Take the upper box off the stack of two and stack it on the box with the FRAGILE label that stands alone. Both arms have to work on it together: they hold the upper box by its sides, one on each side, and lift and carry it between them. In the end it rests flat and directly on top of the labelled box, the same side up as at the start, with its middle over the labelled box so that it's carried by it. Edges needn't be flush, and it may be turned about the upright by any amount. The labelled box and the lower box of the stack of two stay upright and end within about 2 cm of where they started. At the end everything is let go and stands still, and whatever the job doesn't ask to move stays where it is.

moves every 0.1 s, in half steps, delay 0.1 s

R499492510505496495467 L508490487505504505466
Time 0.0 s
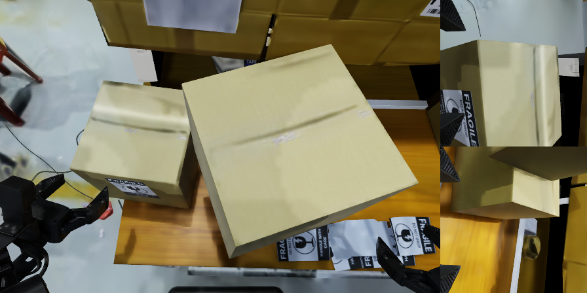C567 R594660275478557579597502525103e583621143 L426664300520560578597500474104e440652180

R499484520511492491467 L517482474509510511466
R491478527516486486472e544472496 L527474460512514515470
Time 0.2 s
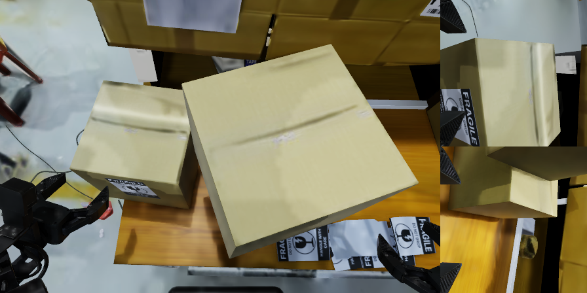C567 R594658277478555581596497528084e585620143 L428661299521557579596506471085e442651176

R488474530518484484487e556462497 L532468454514514516485e510452406
R485480524516482482500 L537466457516516516500e500444405
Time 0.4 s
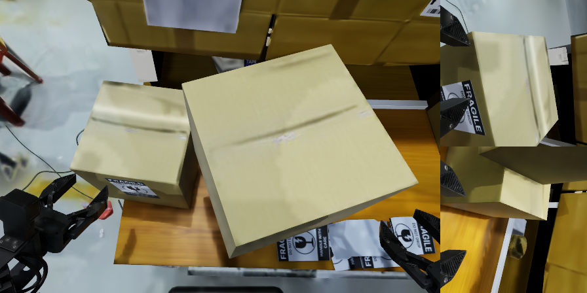C567 R593655280477550583595491531072e588618143 L430658296522554581594511467071e443648170

R485478526518482482500 L533472460513518521500
R485476526520482483500e539484509 L535474473514518518500
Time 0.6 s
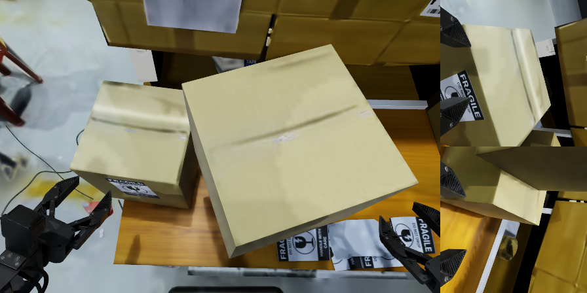C567 R592653283476547585592482536071e592616143 L434653293524550583591520462070e444643162

R485474528520482483500e544482511 L536472485516518518500
R487480524520482481500 L537478493518518518500e464446452
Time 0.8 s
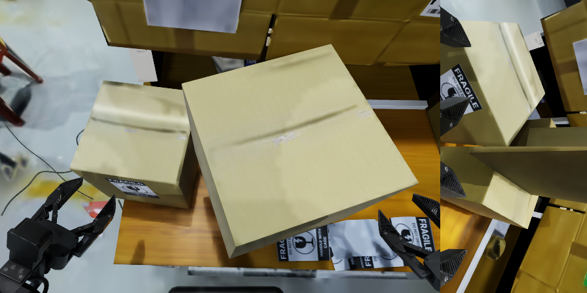C567 R591649286473541587588473540071e595615144 L438649291526546585586529458070e444639156

R487476524522484481500 L540482499520520518500e442444457
R487474526522484481500 L544494496516524518500
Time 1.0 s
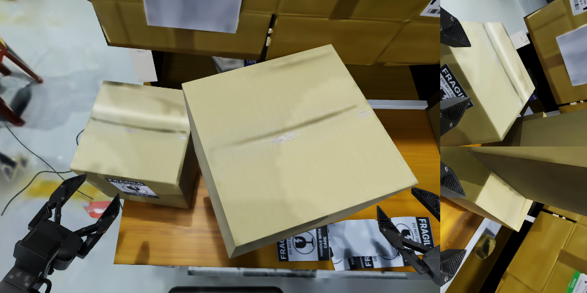C567 R589646289470536588581461543071e599615146 L443645291529539587580540455070e440633151

R485472526522484479500e531506522 L544492500518522516500
R485472526522482479500e534508526 L543486503522522517500e444468491
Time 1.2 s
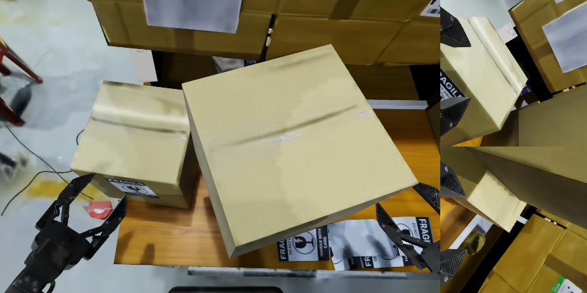C567 R588644291468532589577454544071e601616147 L446644291533536587575546452070e436631150

R481474527522482481500 L544484500522522517500e431466497
R481474527524482481500 L548488496521524520500
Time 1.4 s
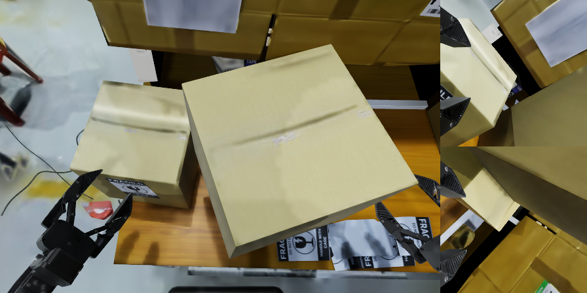C567 R586641293464528589570445545071e604617150 L450641292537530588568555452070e432628149

R479472527524482481500 L546484496521524520500
R481474527524482481500 L544480496522522517500
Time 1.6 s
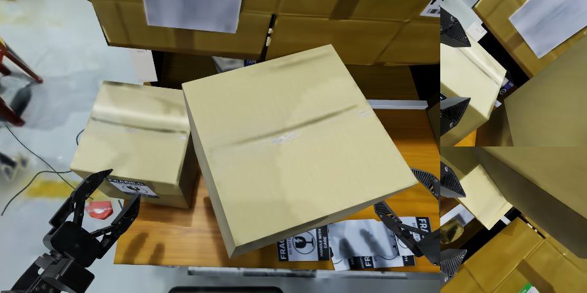C567 R584638295460523589563436545071e607618153 L455639292543526587560564451070e427626150

R479474525524482481500 L544474498524522517500e462496517
R479478525524482481500 L544476496526522517500e462500521
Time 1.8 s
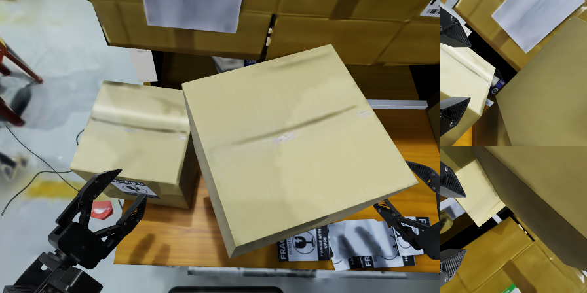C567 R582635298456518588555428543071e610620157 L460637291548521585552572453070e424626151

R479476525524482479500 L544478494527524519500
R481478523524482481500 L540480495524522517500
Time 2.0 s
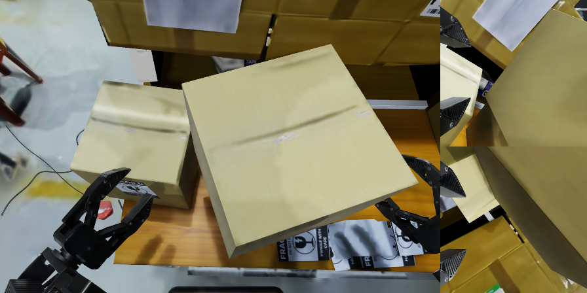C567 R579633300451514586547421540071e612622161 L465634291554516583543579456070e420626153

R479478523524482481500 L540478495526522517500
R481484523524482481500 L540480495526522517500
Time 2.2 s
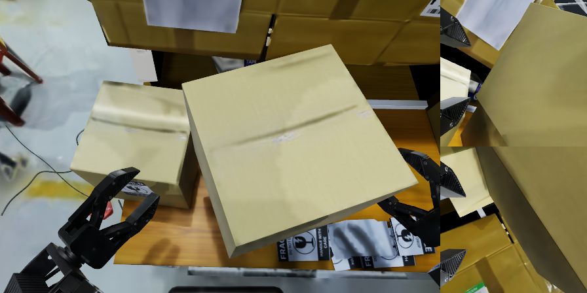C567 R577631302446511584538415535071e615623165 L469632290559512579535585461070e418627156

R478482521524482481500 L538484495526522515500
R480484521522484481500 L538484495526522515500
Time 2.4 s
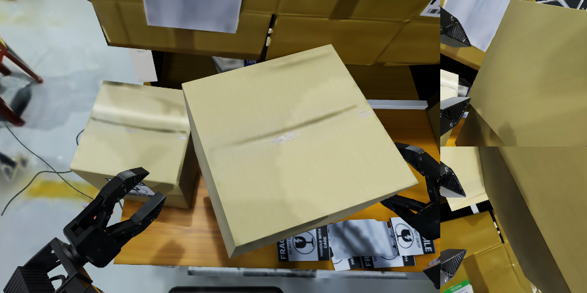C567 R575629304442508581529409530071e618624170 L473630289565509576527590467070e415628159

R478482521524482483500 L536484495526522515500
R478482521524482483500 L535482493528522515500
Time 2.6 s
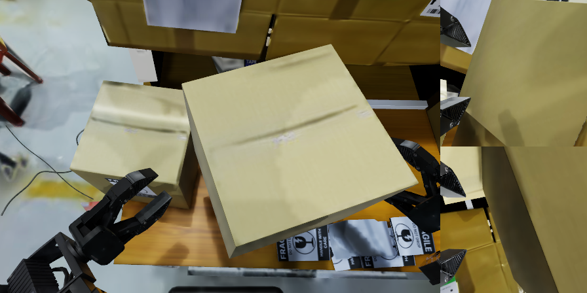C567 R572628305437505578521405524071e621624175 L477629288570506571519594473070e412629163

R483484522520484483500 L533484494526520515500
R488488516513490490500 L522488497515512508500
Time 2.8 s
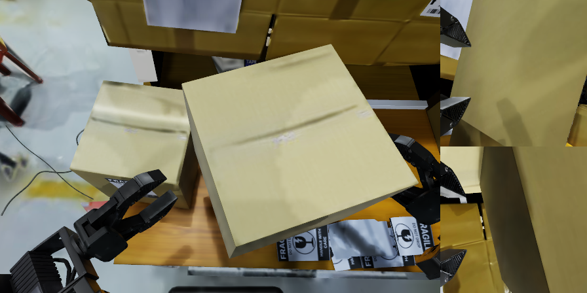C567 R570627307433503574514403517071e623624181 L480627287575503566512597481070e409630167

R489490511511492491500 L518488498513510506500
R489492509511492491500 L517490494513510508500
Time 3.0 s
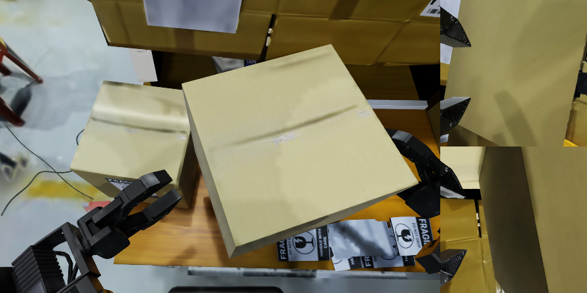C567 R569626309430503572510401513071e625624184 L483626287578502563509599486070e408631170

R491490511511492493500 L518490496513510508500
R493494509507494493500 L514492496511508505500
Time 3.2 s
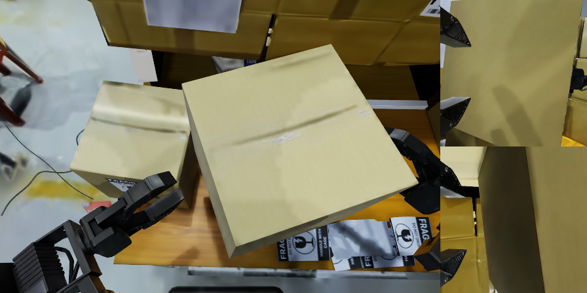C567 R568625309428502570506401510071e626624187 L484625286580501560506599490070e407632172

R495496507505496495500 L510494499506506503500
R495496505505496495500 L508496497506504503500
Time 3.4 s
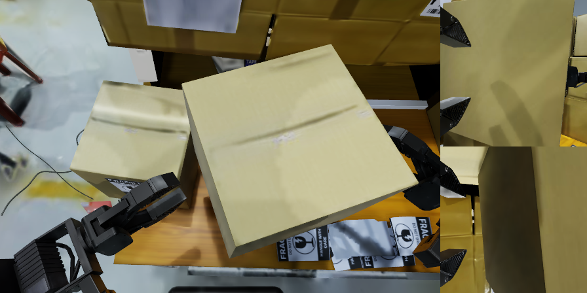C567 R567624310427502568504400507071e627624189 L486624286582500558504600493070e406632174

R495496505505496495500 L509496495507506505500
R495494505505496495500 L510496497506506503500
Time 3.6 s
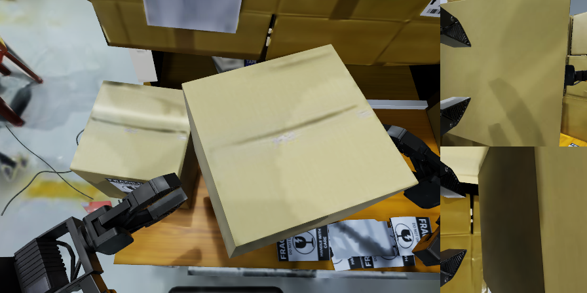C567 R567624310426502567502400506071e627624190 L486624285583500556503600495070e406632175

R495496505505496495500 L508496497506506503500
R497496504506496497500 L508496497506504503500
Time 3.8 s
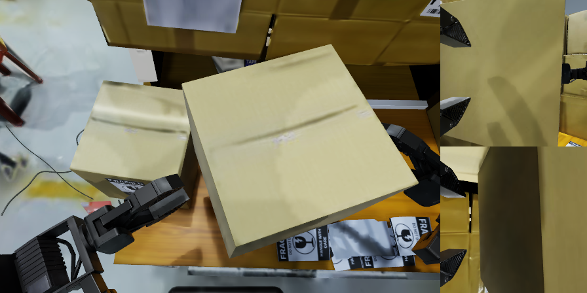C567 R566624311425502566500400504071e628623191 L487624285584500555502600498070e405632176

R498496502 L504498499
hold
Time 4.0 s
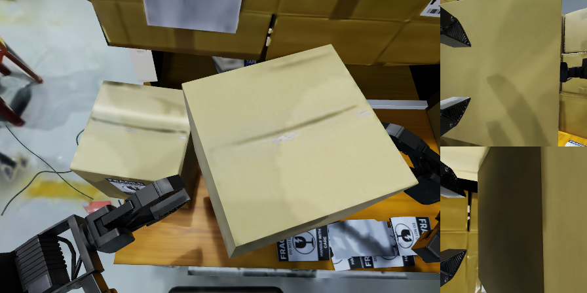C567 R566623311424502565500400502071e628623192 L488623284584500554500600499070e405632177

hold
hold
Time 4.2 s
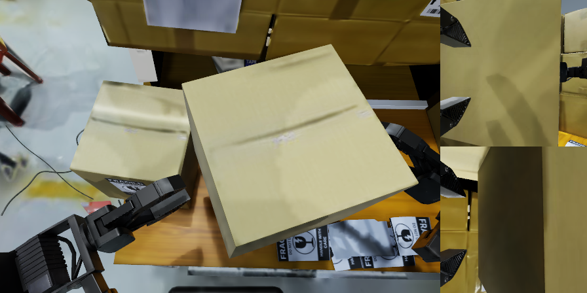C567 R566623311424501565500400502071e628623193 L488623284584500554500600500070e405633177

R480500517 L509500525
R460500533 L515500553
R447498529 L525498557
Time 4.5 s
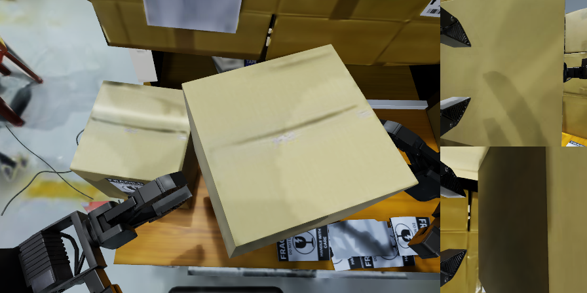C567 R564623314425501566500400502071e628624194 L489624288584500554501600499070e404634180

R446498517 L535496550
R456498504 L534496530
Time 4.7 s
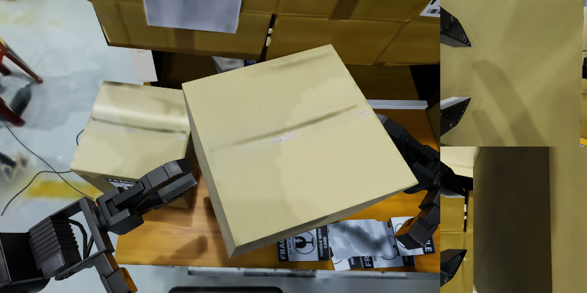C567 R559623316425502566500400502071e628625197 L492624293584500554500600499070e403635186

R465498494 L526494517
R476498489 L517496506
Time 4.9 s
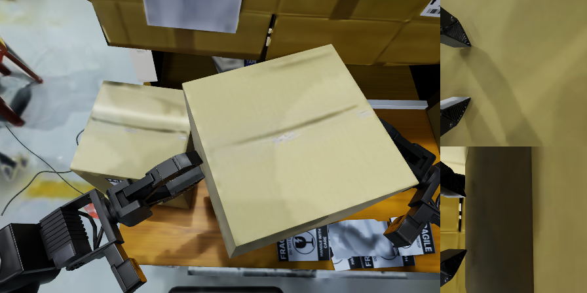C567 R555623317425501566500400502071e627626198 L495624296584500554500600500070e404637190

R478498483500496500500 L512496497
R473496477500490500500 L509494493500504500500
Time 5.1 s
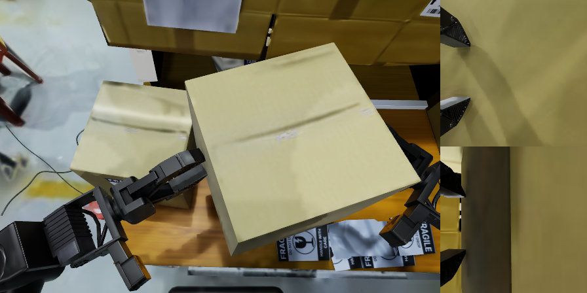C567 R555623317425501567500400502071e626627197 L496624297584500554500600500070e404638191

R471494475500490500500 L509492491
R469480478500490500500 L505478493
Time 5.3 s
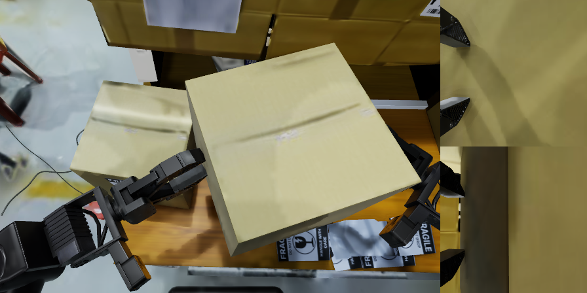C567 R554623317425502566499400502071e626626197 L496623297584500554500600499070e404638191

R465468480502490500500 L501466496
R458450485504490499500 L492450499
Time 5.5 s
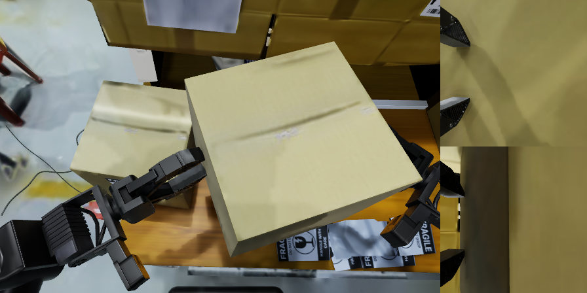C567 R554622317425502566500400503071e627626198 L496622297584501554500600499071e403637192

R450442488502492500500 L486442502
R458460483502492500500 L492462501
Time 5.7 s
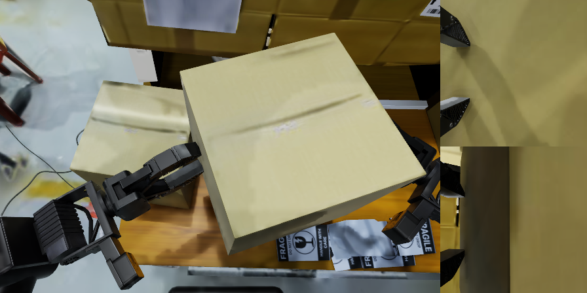C567 R552616318425502566499400503071e628625199 L493616298585501553500600498071e401636194

R467484478502490500500 L501484496
R473496477502490500500 L507494493
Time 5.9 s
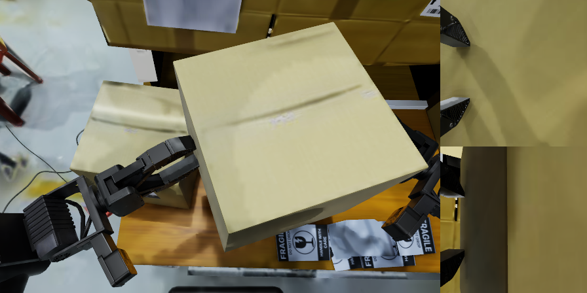C567 R551614318425502566499400502071e628625200 L493614298584501554500600499071e401635194

R473496477502490500500 L507496493
R473498475500492500500 L507496493
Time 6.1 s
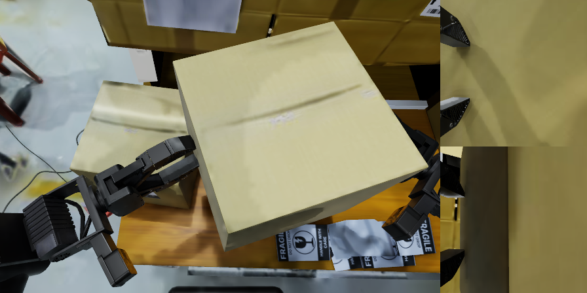C567 R551614318425502566499400502071e628625200 L493614298584501554500600499071e401635194

R473498475500492500500 L507496491
R473498475502492500500 L507496491
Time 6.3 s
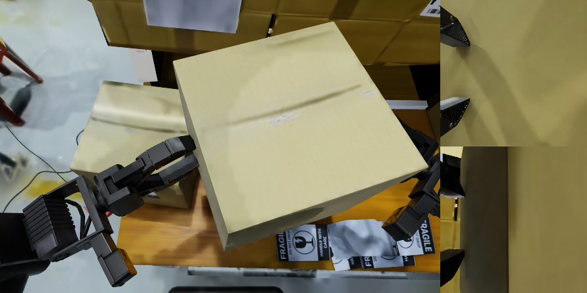C567 R551614318425502566499400502071e628625200 L493614298584501554500600499071e401635194

R473496477502490500500 L507496493
R473496477502490500500 L507496491
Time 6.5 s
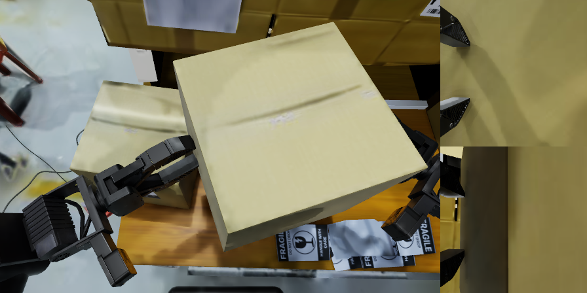C567 R551614318425502566499400502071e628625200 L492614298584501554500600499071e401635194

R473496477500490500500 L507496491
R473498475500492502500 L509496491
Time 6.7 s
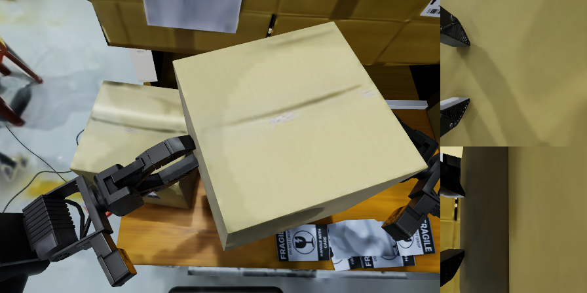C567 R551614318425502566499400502071e628625200 L492614298584501554500600499071e401635194

R473498477502492500500 L509496491
R473498477502492500500 L509496491
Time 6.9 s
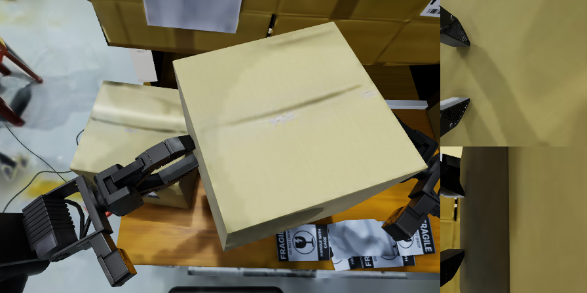C567 R551614318425502566499400502071e628625200 L492614298584501554500600499071e401635194

R473496477502490500500 L509496491
R473494477502490500500 L509496491
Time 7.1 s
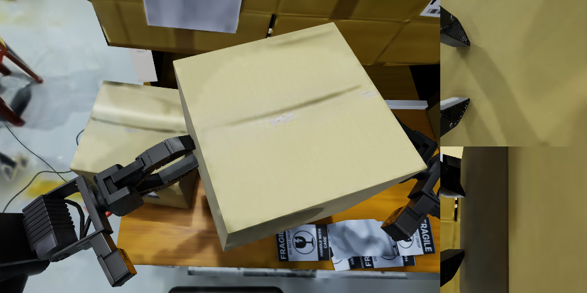C567 R551614318425502566499400502071e628625200 L492614298584501554500600499071e401635194

R475496477500490500500 L509496491
R475498475500492500500 L509496491
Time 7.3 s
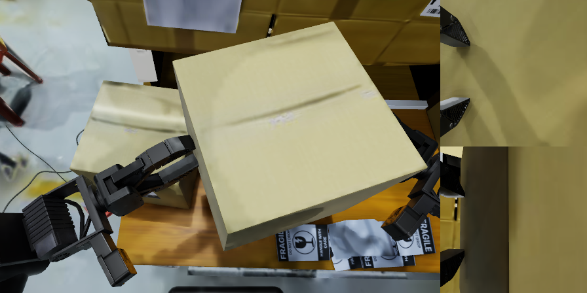C567 R551614318425502566499400502071e628625200 L492614298584501554500600499071e401635194

R475498475500492500500 L509496491
R473496477502492500500 L509496491
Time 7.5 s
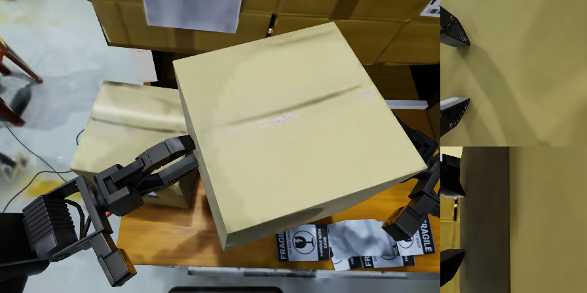C567 R551614318425502566499400502071e628625200 L492614298584501554500600499071e401635194

R473496477502492500500 L509496491
R473496477502490500500 L509496491
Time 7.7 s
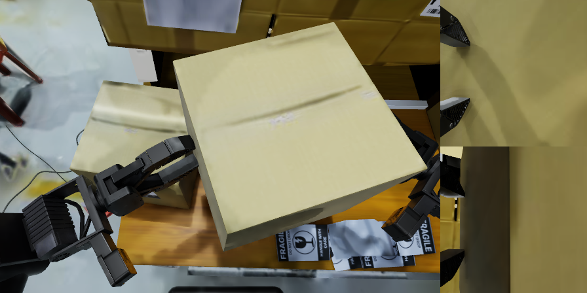C567 R551614318425502566499400502071e628625200 L492614298584501554500600499071e401635194

R473496477502490502500 L509496491
R473496477500490500500 L509496491
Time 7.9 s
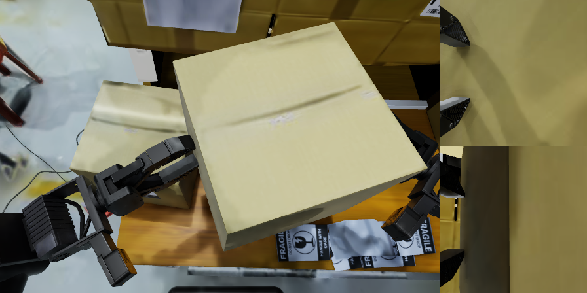C567 R551614318425502566499400502071e628625200 L492614298584501554500600499071e401635194

R473498477500492500500 L509496491
R475496477502492500500 L509496491
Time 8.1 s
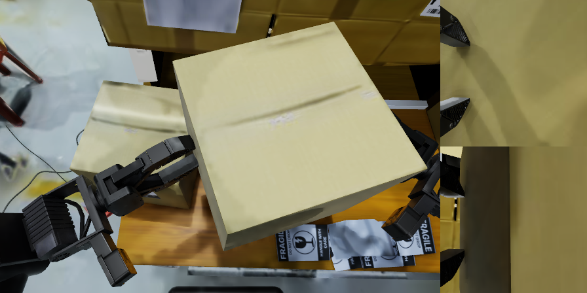C567 R551614318425502566499400502071e628625200 L492614298584501554500600499071e401635194

R475496477502492500500 L509496491
R473496477502492500500 L509496491
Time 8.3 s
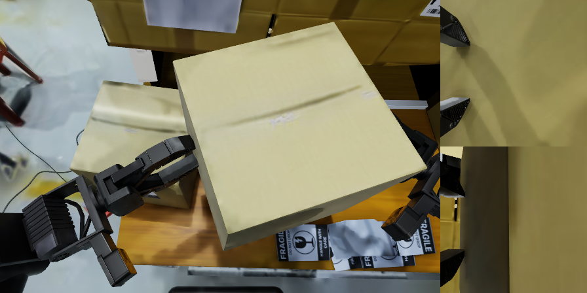C567 R551614318425502566499400502071e628625200 L492614298584501554500600499071e401635194

R473496477502492500500 L509496491
R462496489500490500500 L493496507502500498500
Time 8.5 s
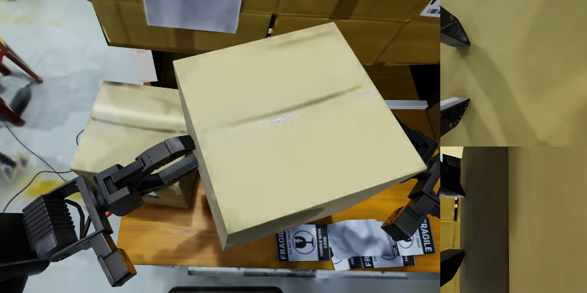C567 R551614318425502566499400502071e628625200 L492614298584501554500600499071e401635194

R449496498500488502500 L477496523502498498500
R437496508500488500500 L463496539502496500500
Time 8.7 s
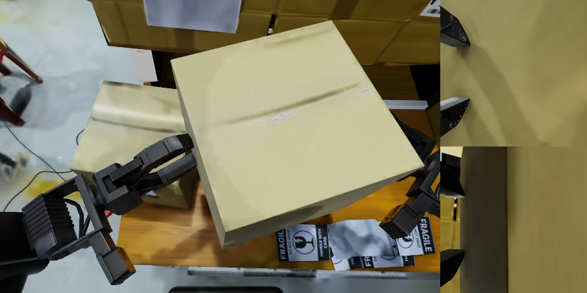C567 R549614320425502566499400502071e628625202 L491614300584500554500600499071e400635195

R431496513502488500500 L455494546502494500500
R437494508502488500500 L463492539
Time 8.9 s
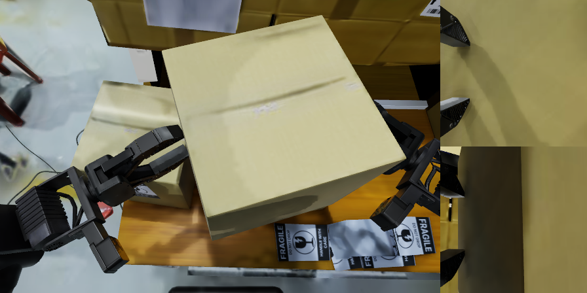C567 R544614323424502564499400502071e627626208 L485615306582500557500600499072e399634198

R437494508500490502500 L464492537502496500500
R433496511500490502500 L461492539502496500500
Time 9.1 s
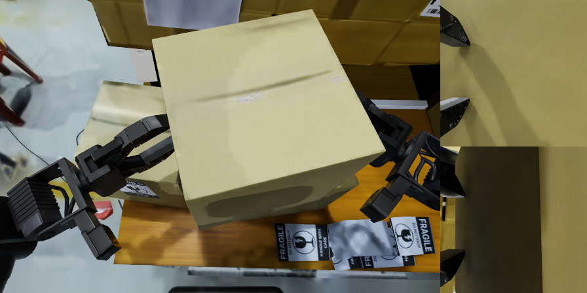C567 R541614325423502564499400502071e626627211 L481615309581500559500600499072e398633199

R431496509502490502500 L459494540502496500500
R429494509502492502500 L457492540502496500500
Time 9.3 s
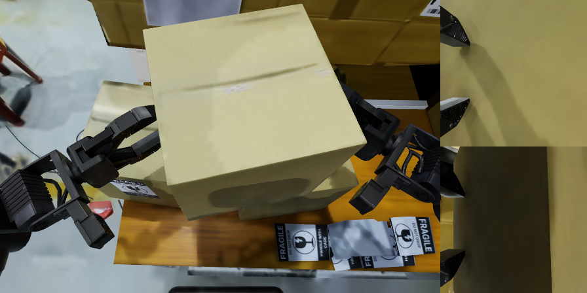C567 R536614328422502563499400502071e624629216 L476615314579500561500600500072e397632201

R427494509500492502500 L457492540502496500500
R429494509500492502500 L458492538502496500500
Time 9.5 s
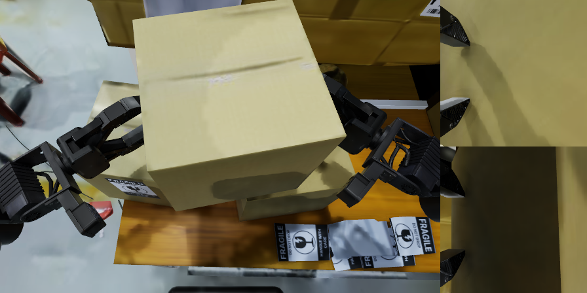C567 R531614331422502563499400502071e621631220 L471615319578500563500600500072e396631204

R428494507502494502500 L458492536502496500500
R424494504502494502500 L456494534502496500500
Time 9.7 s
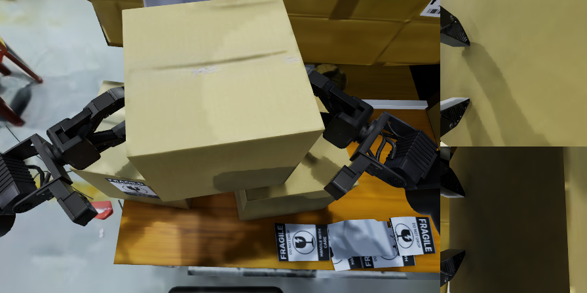C567 R526614334422502563499400502071e618633224 L465614324576500565500600500072e395630206

R424496502500494502500 L458494534502496498500
R423494500 L455494530502496498500
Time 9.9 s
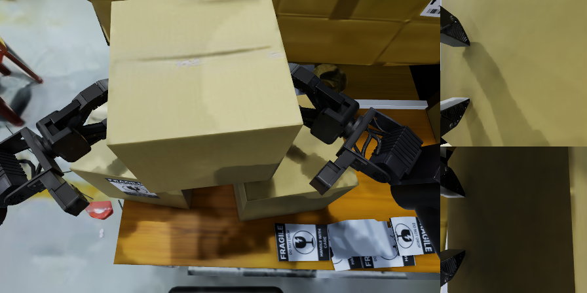C567 R520614336422501563500400502071e613636228 L458615329573500568500600500072e394628209

R419496496500496502500 L453492528500496500500
R421496494 L455492526500496500500
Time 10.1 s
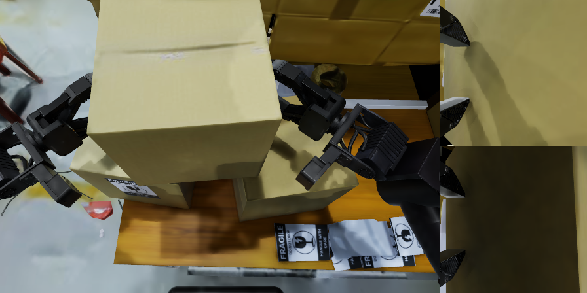C567 R514614338423502564500400502071e609638230 L452615333571500571500600500072e393627210

R416494487500498502500 L453492524502496500500
R413494485500500502500 L450494520502496500500
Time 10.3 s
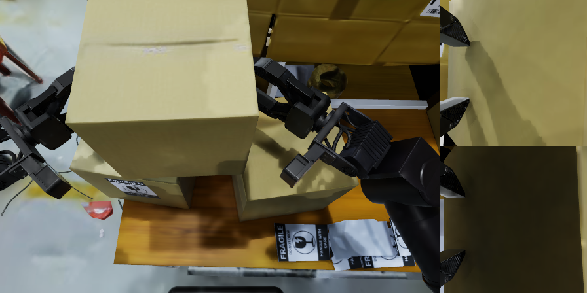C567 R509614339424502564500400502071e606640232 L447615336569500572500600499072e392626212

R413494479500500502500 L450492520502496500500
R412496477500500502500 L450492516502496500500
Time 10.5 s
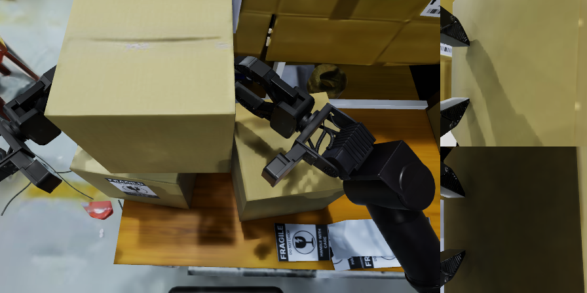C567 R501614339426502567500400502071e599643233 L438615339566501575500600499072e391624213

R408496475500502502500 L447494515502496500500
R418496474500500502500 L459496509
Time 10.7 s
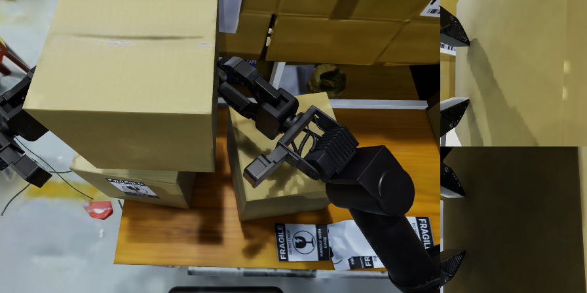C567 R496614339427501569500400502071e595645234 L433615341564500577500600499072e390623214

R424502471500500502500 L467500506502500500500
R428512475500502502500 L470508504502500500500
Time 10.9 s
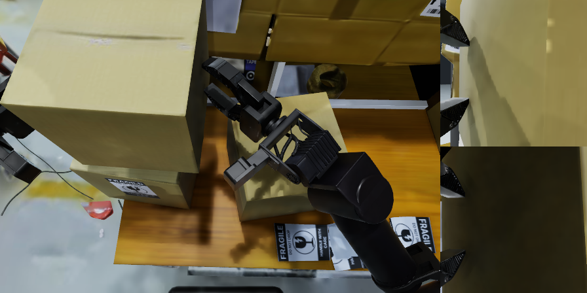C567 R489614339430501571500400501071e588647234 L426615343562500578500600500072e389621216

R440524473 L484522500
R459534477498496502500e498502496 L501530496502502500500
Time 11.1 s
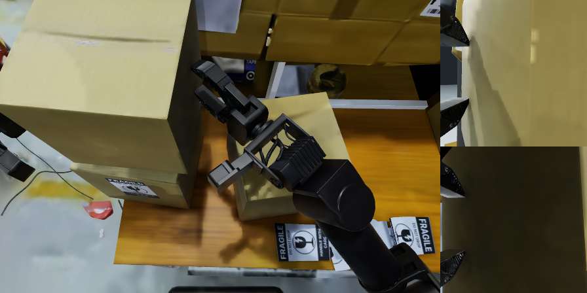C567 R485616337431501572500400501071e586648233 L422616344561500579500600500072e389621217

R476536485e512498498 L517534492
R480532484 L521532489500506498500
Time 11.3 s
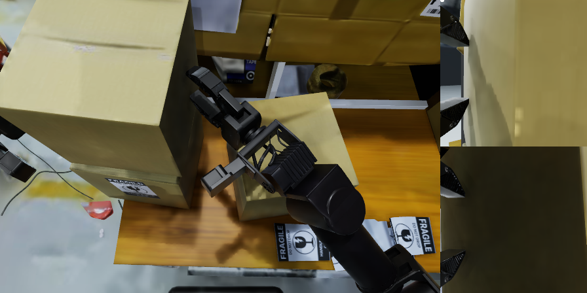C567 R484619337431500573501400501072e586649233 L421620345560500580499600501072e390622217

R482526486 L523526489498508498500
R484516484 L523514489500508498500
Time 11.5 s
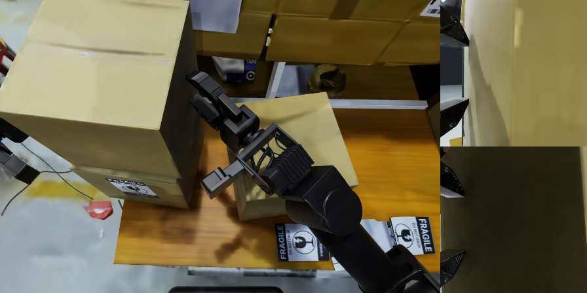C567 R484622337431500573501400501072e587648233 L421622345560500580500600500072e391622217

R488512485498496498500 L517508492500506500500
R490508487 L511504495
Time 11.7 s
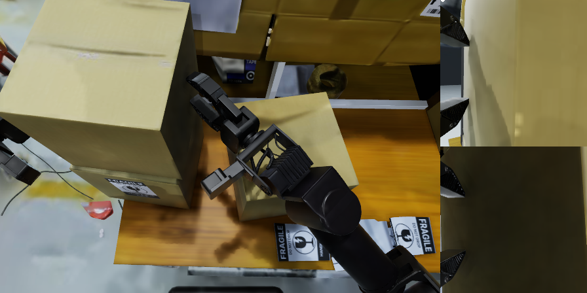C567 R484623337431500573501400501072e587649232 L421623345560500580500600500072e391623218

R493506489 L507502495500502500500
R497506492498498500500e513494504 L504502498
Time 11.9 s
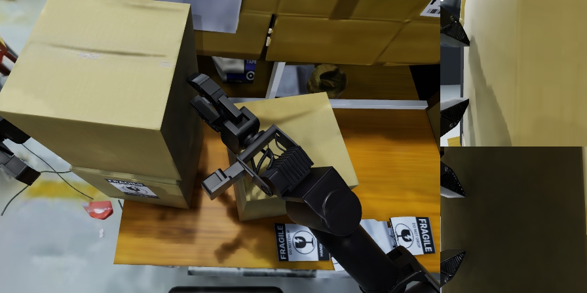C567 R484623337431501572500400501072e587648232 L421623345560500580500600500072e391623218

R499504494e513494504 L502500498
R499502496 L498500500500500500500
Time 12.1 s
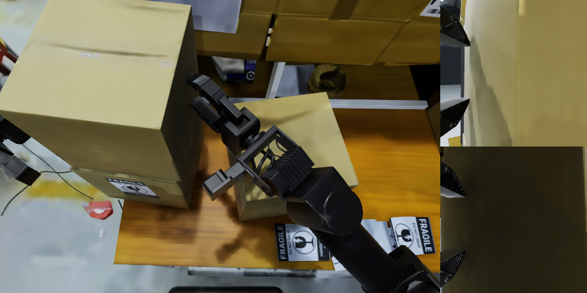C567 R484623337431501572501400502072e588648232 L421624345560500580500600500071e391623218

R502500498500500500500 L494500503
L494498503
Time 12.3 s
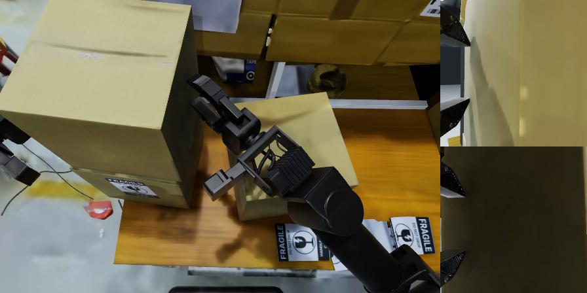C567 R484624336431501572500400502072e589648233 L420624345560500580500600500071e391622218

L496498501
hold
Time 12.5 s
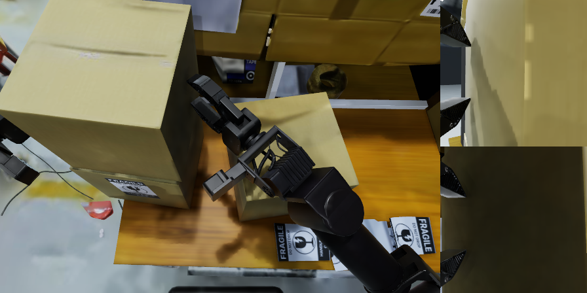C567 R484624336431501572501400502071e589648233 L420624345560500580500600500071e391622218

hold
hold
R513496490500500500532 L483494494500500500532
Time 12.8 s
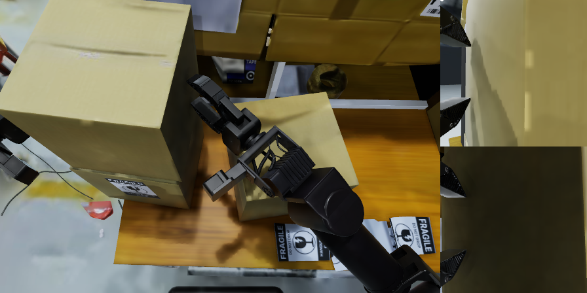C567 R484623336431501572501400502071e589648232 L420624345560500580500600500071e391622218

R528490480500500500532 L468488488500500500532
R536476467500500500526 L453474478500498500526
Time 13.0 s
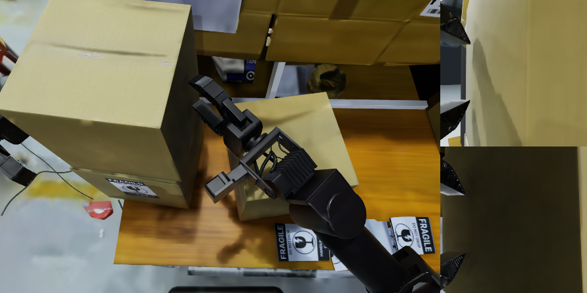C567 R486623335431501572501400502086e591648231 L419623344561500579500600500085e390621218

R537466457500500498510 L452466468498498500510
R526454452 L459460461
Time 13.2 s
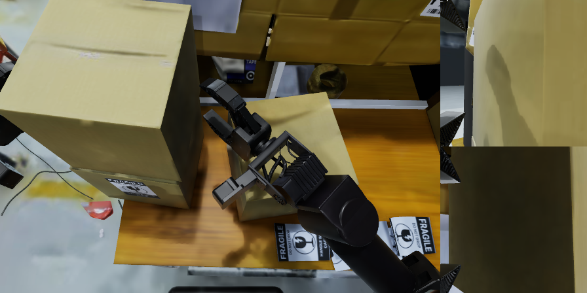C567 R489620331431501572500400502103e594647229 L414619341560499580501600501103e388619216

R518446451 L468454456
R508464471 L484474472
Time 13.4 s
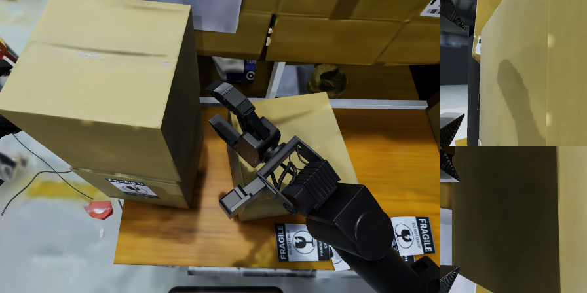C567 R492614325431502572500400502104e597647226 L409612336560499580501600500103e386615213

R505486491 L495500491
R504502501 L502508498
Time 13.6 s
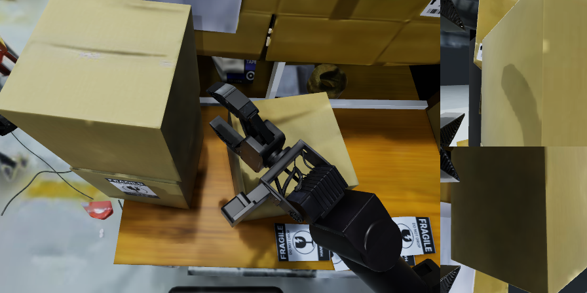C567 R492612324430501572500400502104e597647226 L409612335560500580500600500103e385614211

L502504500
hold
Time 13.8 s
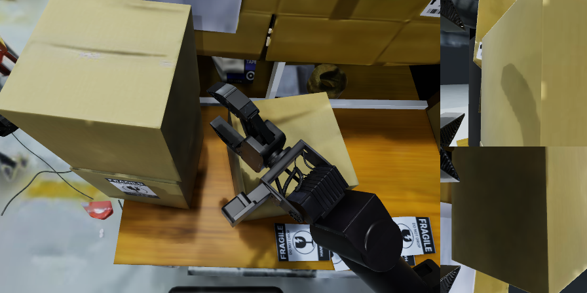C567 R492612324430501572500400502104e597647226 L409612335560500580500600500103e385614211

hold
hold
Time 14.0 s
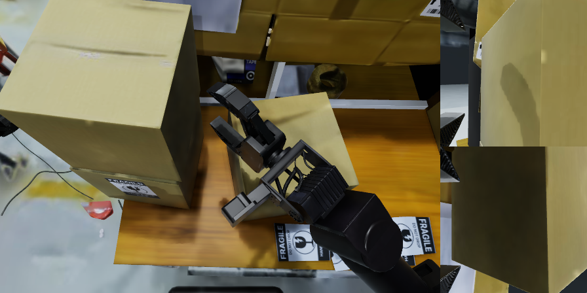C567 R492612324431501572500400502104e597647226 L409612335560500580500600500103e385614211

hold
hold
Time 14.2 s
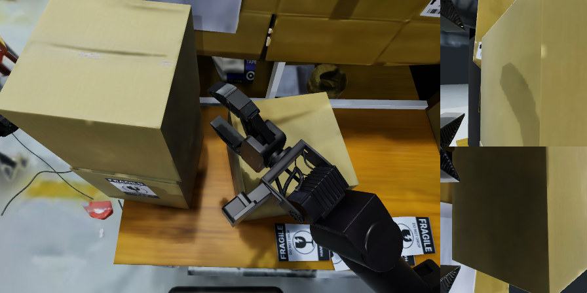C567 R492612324431502572500400502104e597647226 L409612335560500580500600500103e385614211

hold
hold
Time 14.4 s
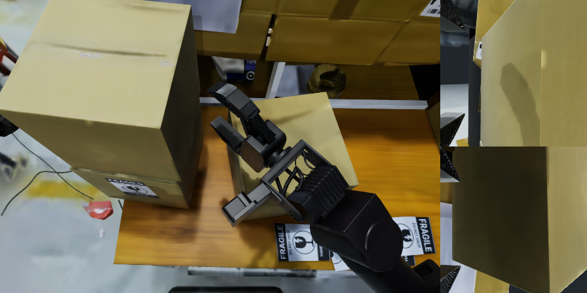C567 R493612324431502572500400502104e597647226 L409612335560500580500600500103e385614211

hold
hold
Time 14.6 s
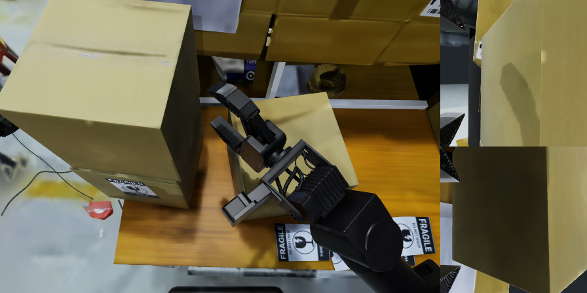C567 R493612324431502572500400502104e597647226 L409612335560500580500600499103e385614211

hold
hold
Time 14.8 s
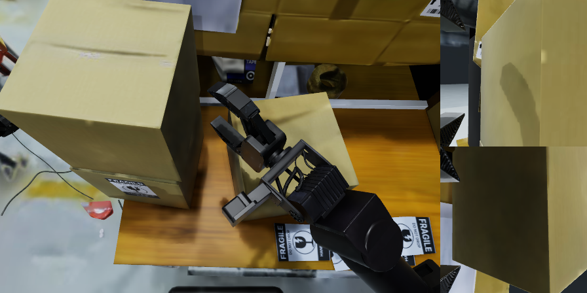C567 R493612324431502572500400502104e597647226 L409612335560500580500600499103e385614211

hold
hold
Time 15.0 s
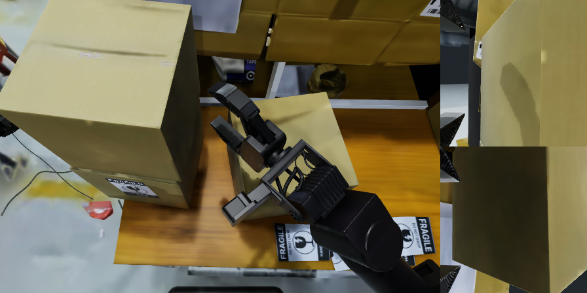C567 R493612324431502572500400502104e597647226 L409612335560500580500600499103e385614211

done
